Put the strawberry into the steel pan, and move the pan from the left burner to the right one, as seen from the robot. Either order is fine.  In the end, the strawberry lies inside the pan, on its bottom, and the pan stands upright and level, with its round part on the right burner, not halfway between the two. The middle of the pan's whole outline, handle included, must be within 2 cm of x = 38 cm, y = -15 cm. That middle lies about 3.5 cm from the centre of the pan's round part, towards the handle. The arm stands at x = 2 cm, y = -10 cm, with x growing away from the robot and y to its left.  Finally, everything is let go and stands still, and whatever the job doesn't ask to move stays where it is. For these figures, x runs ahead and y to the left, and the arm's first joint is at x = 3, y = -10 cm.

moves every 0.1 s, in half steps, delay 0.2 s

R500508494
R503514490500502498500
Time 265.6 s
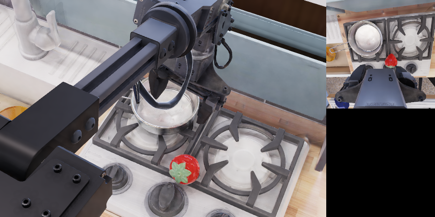C554 R504619338490599502415490551056

R504532474498504494500
R508542466499504490500
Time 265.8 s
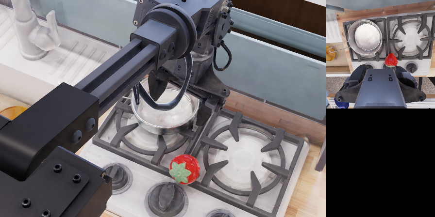C554 R504620337489599501415490551056

R508528472498504494500
R507522484500504494500
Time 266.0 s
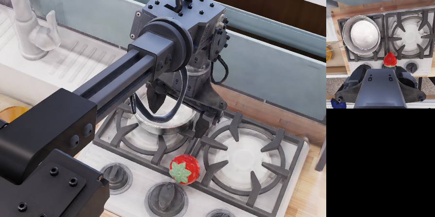C554 R504625334491600500415492552056

R509526489503504492500
R507530486498504494500
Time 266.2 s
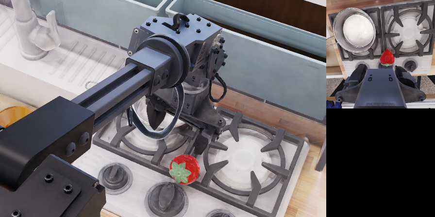C554 R504628332493600499415494552056

R505522490
R506518494
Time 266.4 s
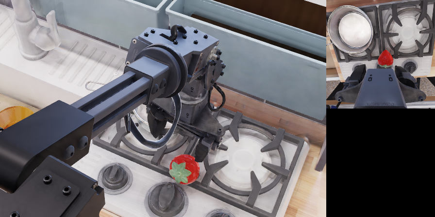C554 R504631331495600499415496553056

R504512496
R506512496500502496500
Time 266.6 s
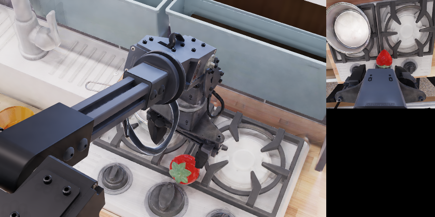C554 R504632330496600499415497553056

R506514498
R504514500500504496500
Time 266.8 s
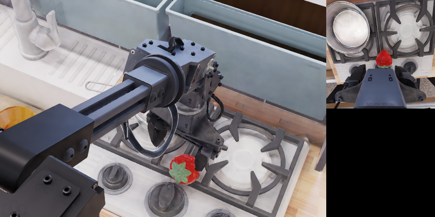C554 R504633329497600500415497553056

R504516500
R504514500
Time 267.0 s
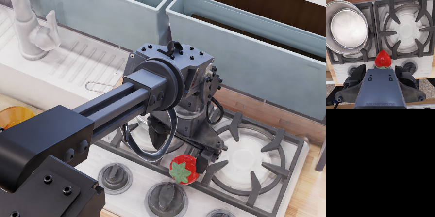C554 R505634329498600500416498554056

R502508500
R502504500
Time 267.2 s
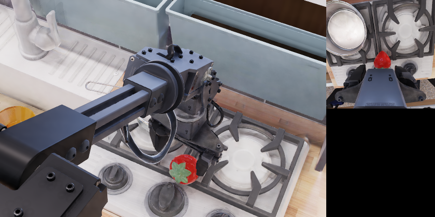C554 R505636329498600500416499555056

R504502502
R504502502
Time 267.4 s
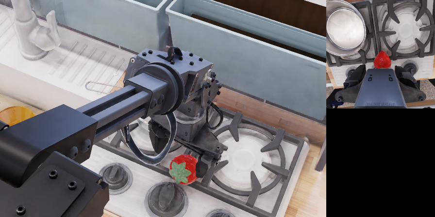C554 R505636329498600500416499555056

R504502502
hold
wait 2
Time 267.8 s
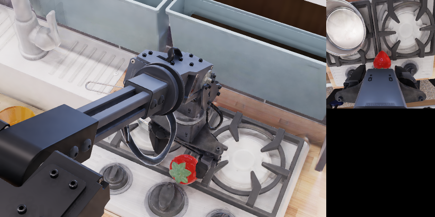C554 R505637329498600500416499554056

hold
R502504502
R502510502
R502516500
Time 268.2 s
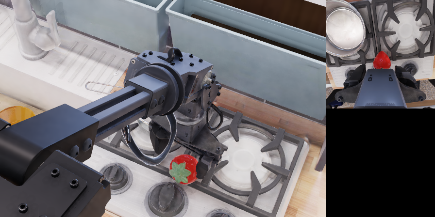C554 R505637329499600500416499555056

R502516498
R500512496
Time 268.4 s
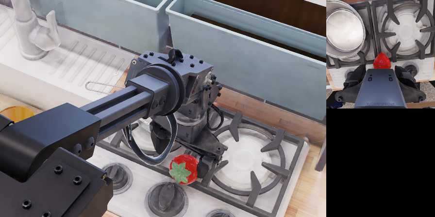C554 R505638330499600500416499555056

R500514494
R500516496
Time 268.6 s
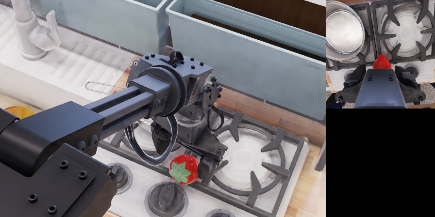C554 R505639330499600501416499555056

R500518496
R498518496
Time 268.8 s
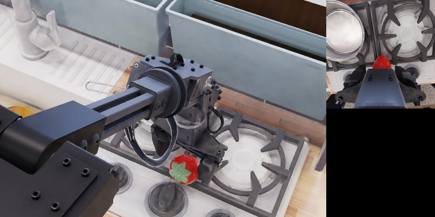C554 R505640330499600501416499555056

R498518496
R498518494
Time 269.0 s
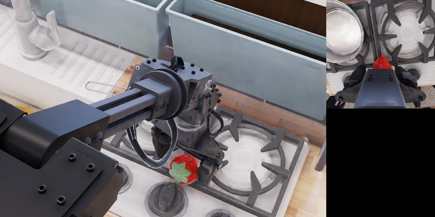C554 R506641330500600501416499555056

R498518494
R498514494
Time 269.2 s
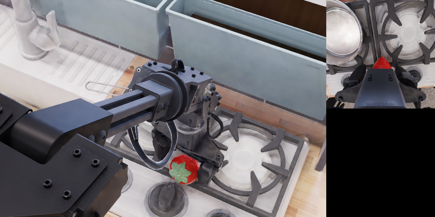C554 R506643330500600501416499555056

R498508496
R498504496
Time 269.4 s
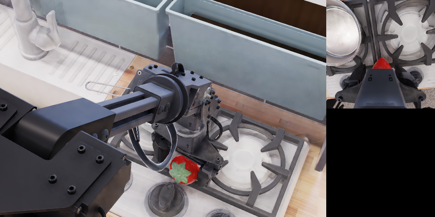C554 R506644330500600501416499555056

R500504496
R500502496
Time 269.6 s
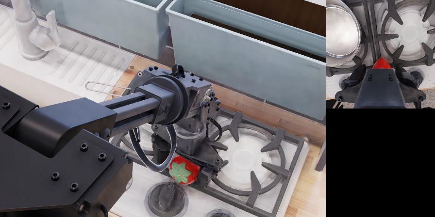C554 R506645330499600500416499555056

R498502496
hold
R500502498498500500475
R500500500498500500475
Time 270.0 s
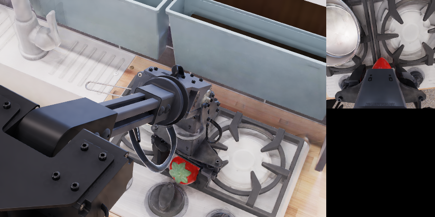C554 R505645329499600500416499555056

R500500498500500500486
R500500500500500500492
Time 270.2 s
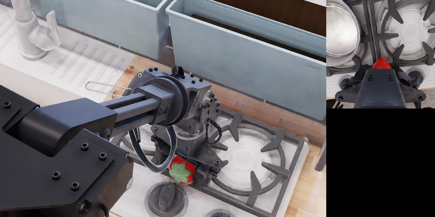C554 R505645329499600500416499555042

R500500500500500500492
R500500500500500500492
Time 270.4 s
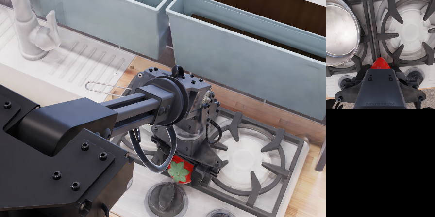C554 R505645329499600500416499555039

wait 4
R500486500
R500474500
R502454502500496500490
R504438506502492498490
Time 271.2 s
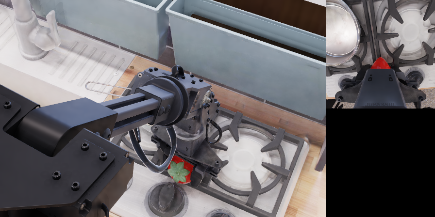C554 R505645329499600499416499555039

R503438518504480496490
R500446524506466496490
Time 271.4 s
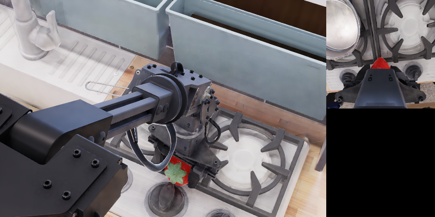C554 R504642328497600496416499554039

R494458536504462498490
R491466544504462498490
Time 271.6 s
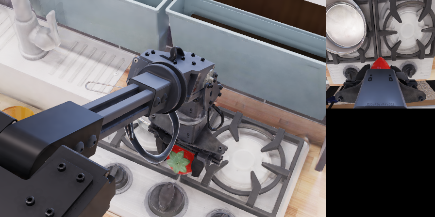C554 R505636329498600497412499547039

R487480551504460498490
R482490553502460498490
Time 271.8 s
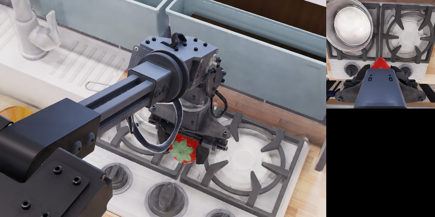C554 R506632331498600498407499536039

R481498551500460500490
R481498551500458500490
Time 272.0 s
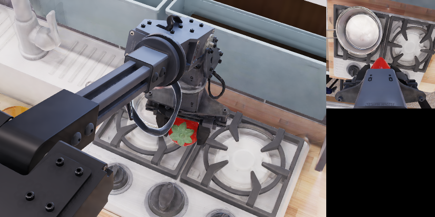C554 R505630336499600499403499523039

R480498553500460500490
R483500551500462498490
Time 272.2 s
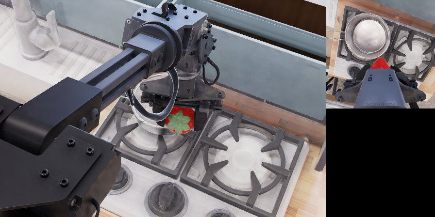C554 R504630340499600499400499509039

R486500533500476500490
R486504529502478500490
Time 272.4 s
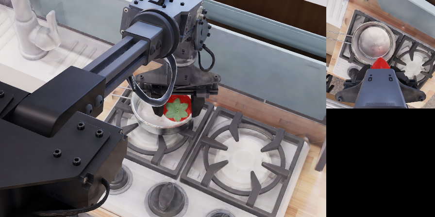C554 R503630344499600499400499496039

R488506529502476500490
R488504531502478500490
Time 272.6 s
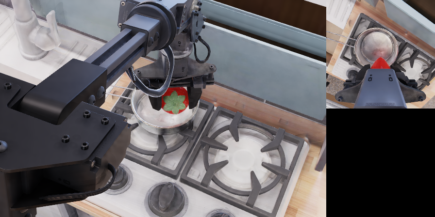C554 R502631347499600498401499488039

R488504525502482500490
R489504517502484500490
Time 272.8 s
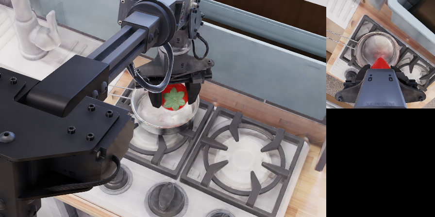C554 R502632349499600499402499481039

R491508513500484500490
R491508515502484500490
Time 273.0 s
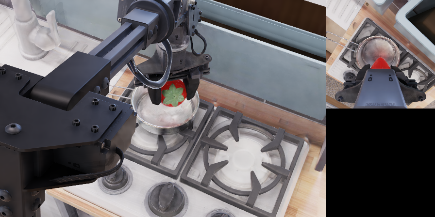C554 R501633350499600498403499476039

R493508516502486498490
R491508513502488500490
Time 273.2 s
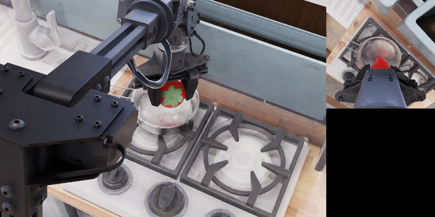C554 R501634351499600497404498471039

R493504512504490500490
R493498510504494498490
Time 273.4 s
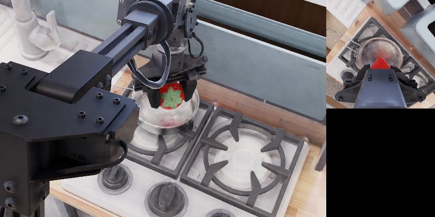C554 R501635351499600497405498468039

R493496510
R493496508
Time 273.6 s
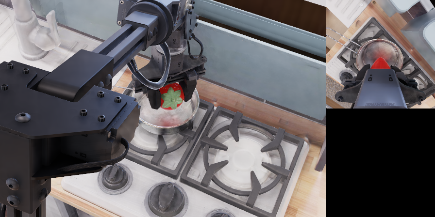C554 R501636351499600497406498465039

R495496508
R495496508
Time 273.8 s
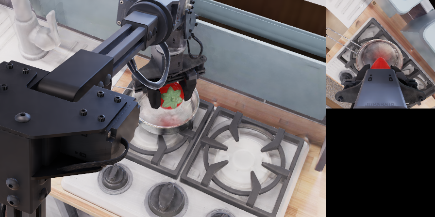C554 R500636351499600497406498465039

R496496506
R498498504
R500496504
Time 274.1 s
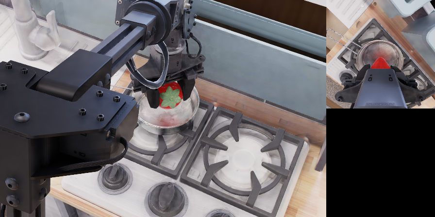C554 R500636352499600498406498465039

R500496504
hold
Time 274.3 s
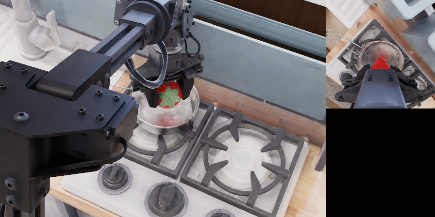C554 R500635352499600498407499464039

hold
hold
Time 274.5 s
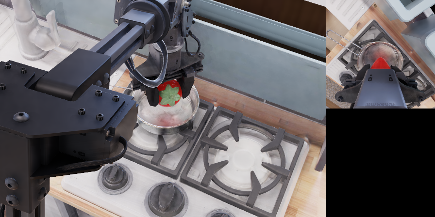C554 R500635352499600498407499464039

R498506502
R496512502
R496516500
R496516498
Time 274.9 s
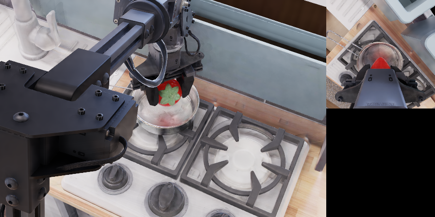C554 R500635353500600499407499464039

R496518496
R498520496
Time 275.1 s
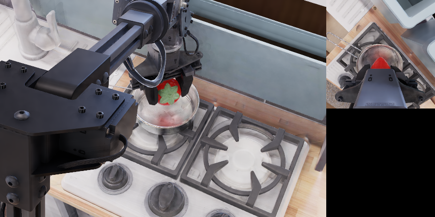C554 R500636353500600500407500464039

R498522496
R499524492
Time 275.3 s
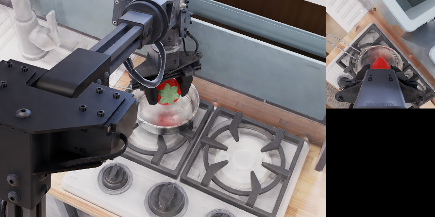C554 R500637354500600501407501463039

R499524492
R499524492
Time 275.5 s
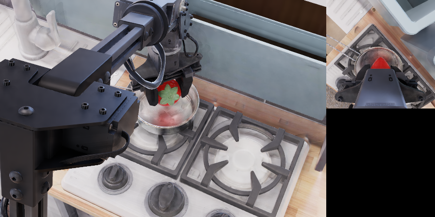C554 R500638354500600501407501463039

R499520492
R497514490
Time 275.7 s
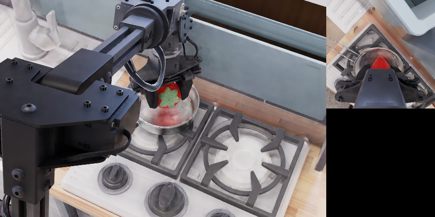C554 R500640355500600501407501463039

R497510490
R499510492
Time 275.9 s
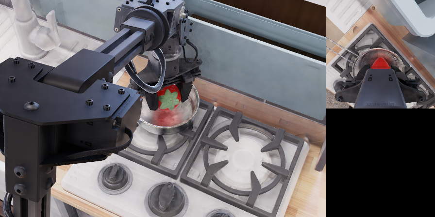C554 R500641354500600501407501463039

R499508492
R499508492
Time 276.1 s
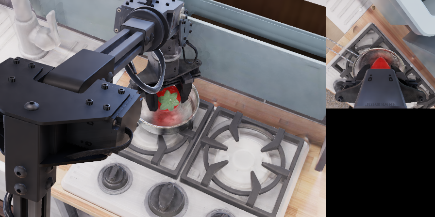C554 R500641354500600501407501463039

R498506494
R500504496
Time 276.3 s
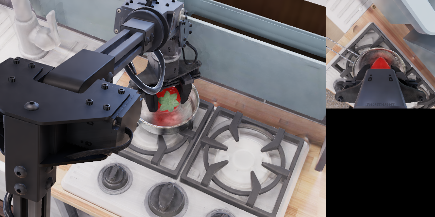C554 R499641354500600500407500463039

hold
R498500500500502500514
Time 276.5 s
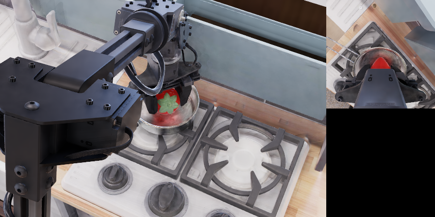C554 R499642354500600500407500463039

R500498500500502500510
R500498500500500500506
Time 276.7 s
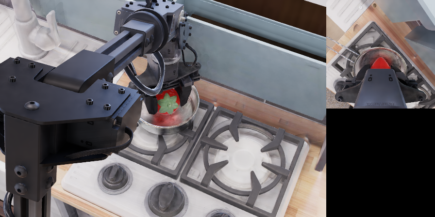C554 R499642353500600500407500463040

hold
hold
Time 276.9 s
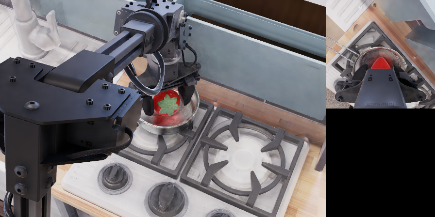C554 R499642353500600500407500464049

hold
R500486500
R500476500
R498462502500494500500
R498454504500488500500
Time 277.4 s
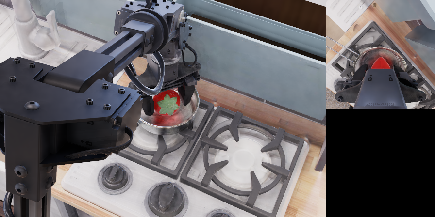C554 R499642353500600499407499464049

R491452511504476498500
R483460513504466498500
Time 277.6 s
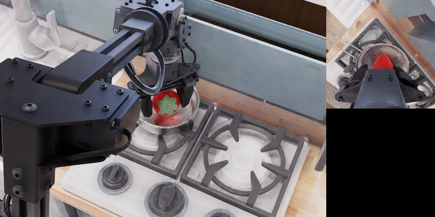C554 R499639352499600496407497462049

R473472510504464500500
R469478514504464500500
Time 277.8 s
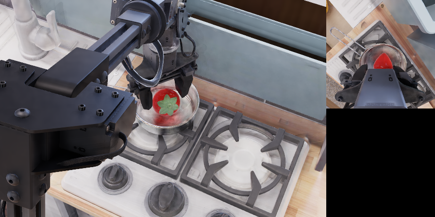C554 R498636353499600497412497454049

R467484514502462500500
R465488514502462500500
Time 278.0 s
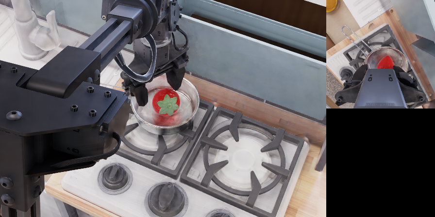C554 R496634353499600497418497442049

R465490514502464500500
R465490516504464500500
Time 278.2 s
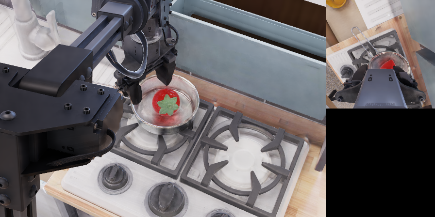C554 R493634354499600497427497432049

R465494516504462500500
R465498514504462500500
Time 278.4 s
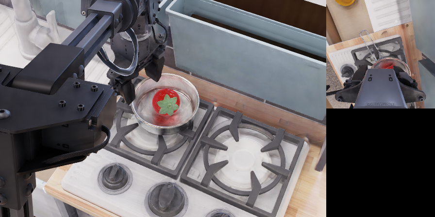C554 R490633354499600497436497423049

R475498510502478500500
R483502509502482500500
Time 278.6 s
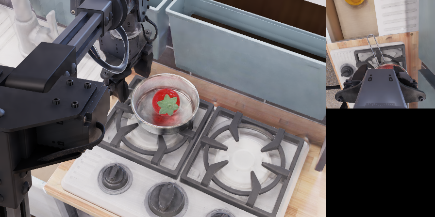C554 R487633355499600497447497415049

R485506509502478500500
R485506509504478500500
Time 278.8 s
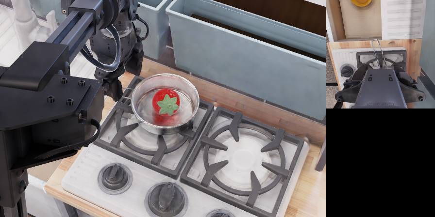C554 R485633356499600497454497411049

R488506507502484500500
R492508505502488500500
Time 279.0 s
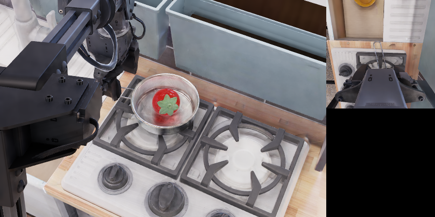C554 R484634356500600498460498408049

R494512506502484500500
R496514504500482500500
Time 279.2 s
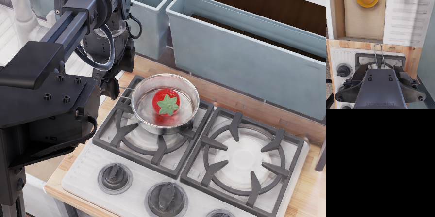C554 R483634357500600499465499406049

R496516502498484500500
R498512502500490500500
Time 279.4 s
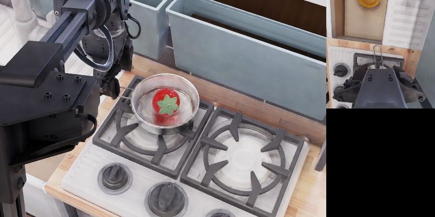C554 R483635358500600500470500404049

R498506500
hold
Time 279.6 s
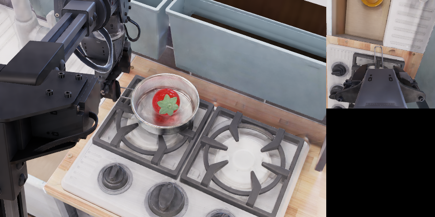C554 R482636358500600499475499403049

hold
hold
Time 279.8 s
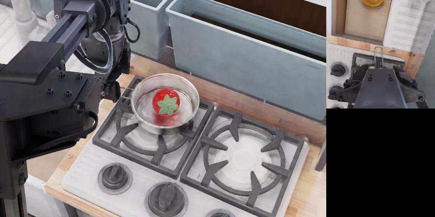C554 R482637358500600499475499403049

R498506500500500500489
R496512502500500500489
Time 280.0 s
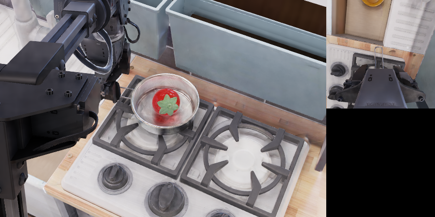C554 R482637358500600499476499403049

R498512500500500500494
R498514500
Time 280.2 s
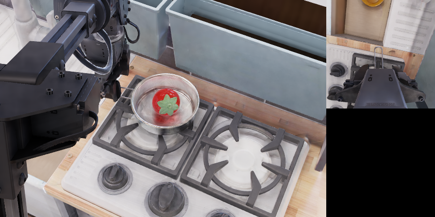C554 R482637358500600500476500403041

R500516500
R498516500
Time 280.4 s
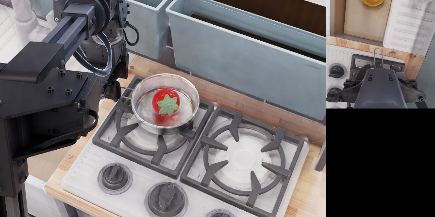C554 R482638358500600500476500403038

R498518500
R500514500
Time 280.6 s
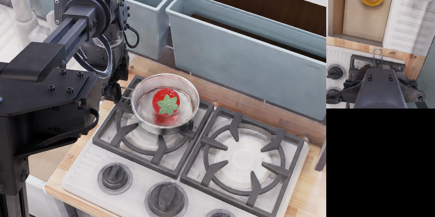C554 R482640358500600500476500403038

R500510498
hold
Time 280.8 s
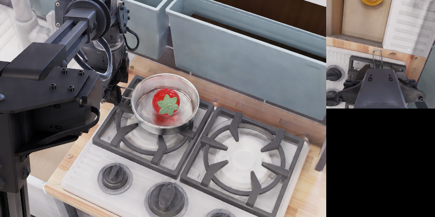C554 R482641358500600500476500403038

hold
hold
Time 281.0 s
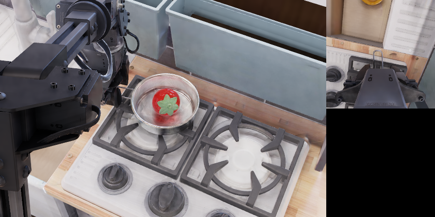C554 R482642358500600500476500403038

R500500500500500500462
R500500500500500500462
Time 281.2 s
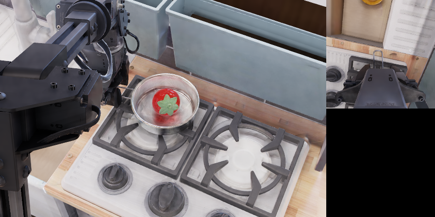C554 R482642358500600500476500403038

R500500500498500500478
R500500500500500500483
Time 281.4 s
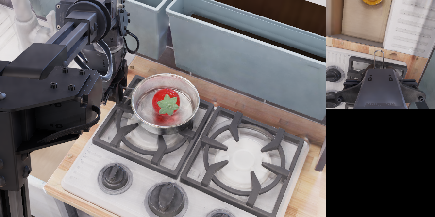C554 R482642358500600500476500403020

R500500500500500500483
R500500500500500500483
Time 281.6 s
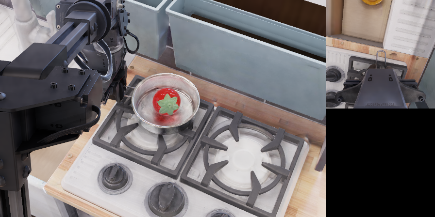C554 R482642358500600500476500403018

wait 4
R500490500
R502478498
R514466493
R525458488
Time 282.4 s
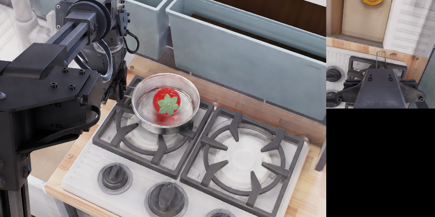C554 R482642358500600499476499403018

R547466479504504500490
R564478468
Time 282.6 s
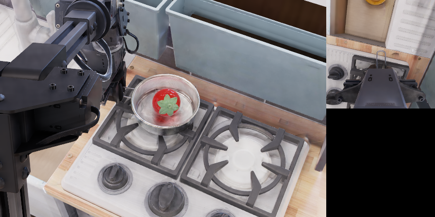C554 R482640357500600498478498402018

R556488474502508500490
R556488474502508500490
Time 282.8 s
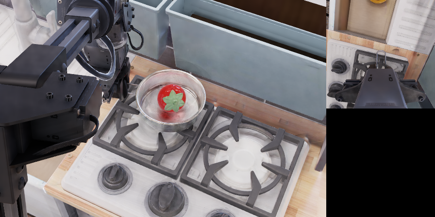C554 R485638354500600498479498402018

R562490470
R566492466502508500490
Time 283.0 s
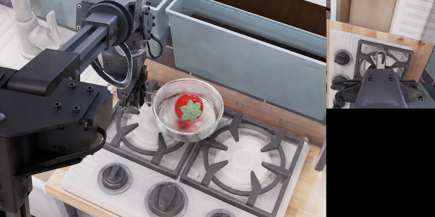C554 R490637351499600497478497403018

R568492466504510498490
R564492468504508498490
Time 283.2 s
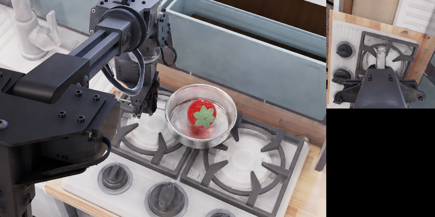C554 R495637348499600496478496402017

R558492472504508500490
R537492484502506500490
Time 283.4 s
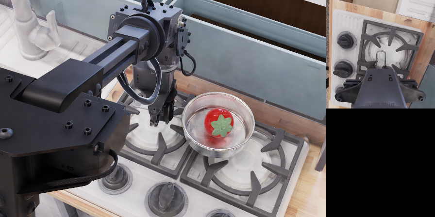C554 R501637345499600497477496403017

R531500488502506498490
R527508488
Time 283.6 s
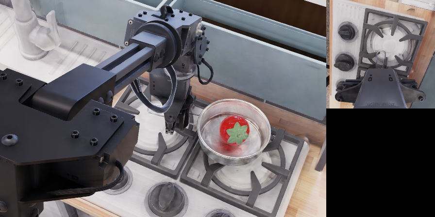C554 R505637343499600497475496403017

R527510488
R523508487
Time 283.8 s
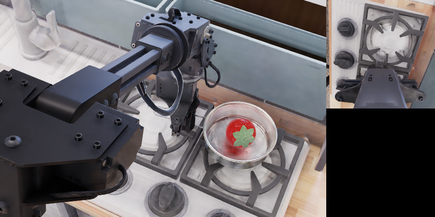C554 R507638342499600497475497403017

R516508493
R512510497
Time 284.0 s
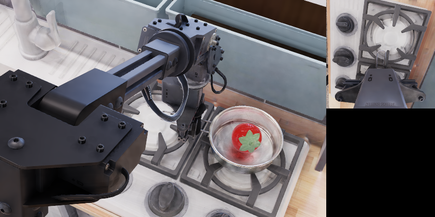C554 R509639341500600498474498403017

R510512497
R508512495
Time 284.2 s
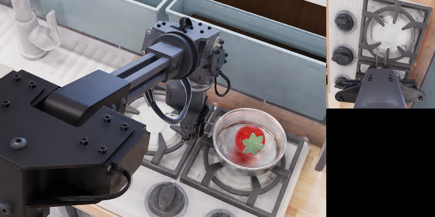C554 R510639340500600499474498403017

R510512495
R508506497
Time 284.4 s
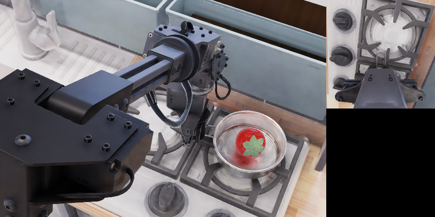C554 R510641340500600498474498403017

R508502499
R508500499
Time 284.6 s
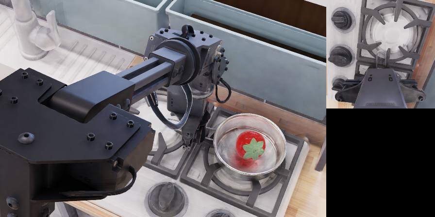C554 R510642340500600499474499403017

R506500498
R506500498
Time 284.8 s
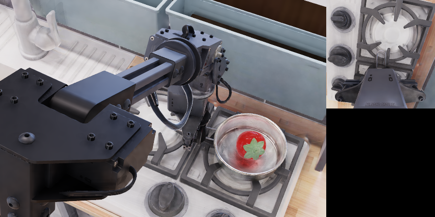C554 R510642340500600499474499403017

R506500496
R504500498
R504502498
hold
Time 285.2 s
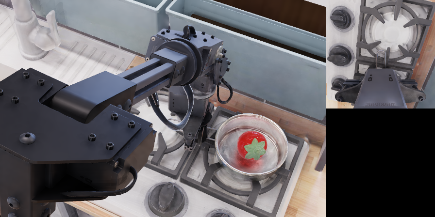C554 R511642340500600499474499403017

hold
R502498500500502500539
R500498500500502500539
R500482500500500500531
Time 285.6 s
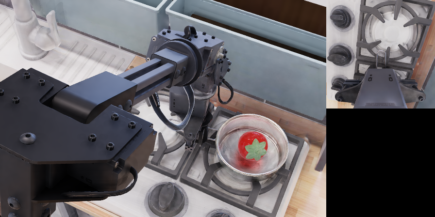C554 R511642340500600499474499404021

R498464502500500500511
R496432496
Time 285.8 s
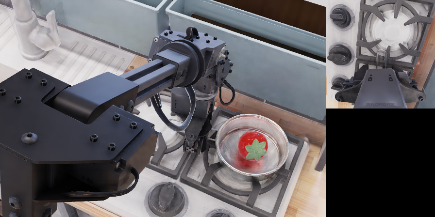C554 R511642340500600499473499404050

R494406494
R496410494508500497500
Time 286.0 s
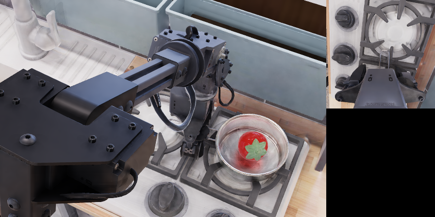C554 R510640338498600496473495404055

R495428492506500496500
R496458496
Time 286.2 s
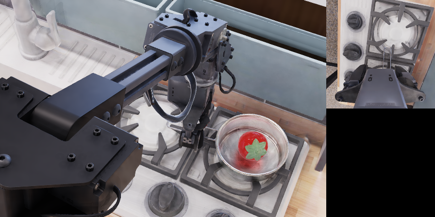C554 R510632337498600496473496404055

R500480502
R500490504
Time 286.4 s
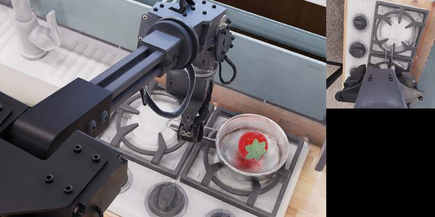C554 R509627336499600497473496404055

R500490504
R500490502
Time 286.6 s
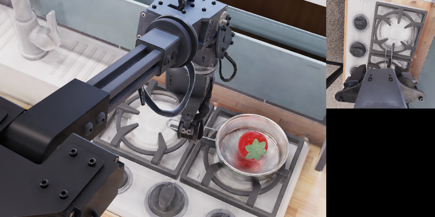C554 R509626336499600497473497404055

R500490502
R500492504
R500496502
hold
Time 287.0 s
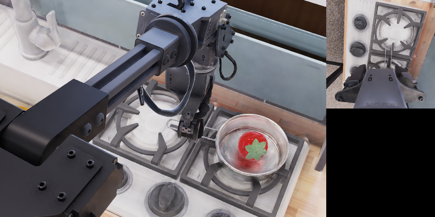C554 R510625336499600498473497404055

hold
hold
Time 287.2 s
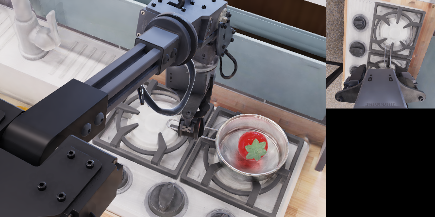C554 R510625336499600498473498404055

hold
hold
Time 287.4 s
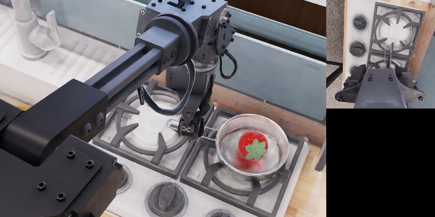C554 R510625336499600498473498404055

hold
hold
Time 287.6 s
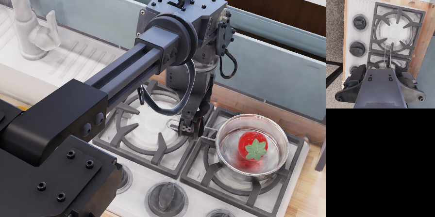C554 R510625336499600498473498404055

hold
hold
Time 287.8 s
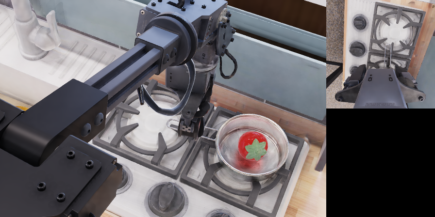C554 R510625336499600498473498404055

hold
hold
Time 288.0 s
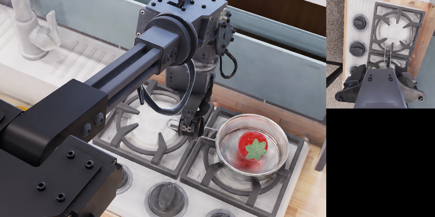C554 R510625336499600498473498404055

hold
hold
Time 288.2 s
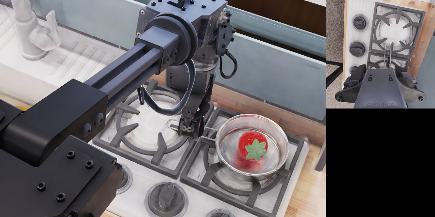C554 R510625336499600498473498404055

done
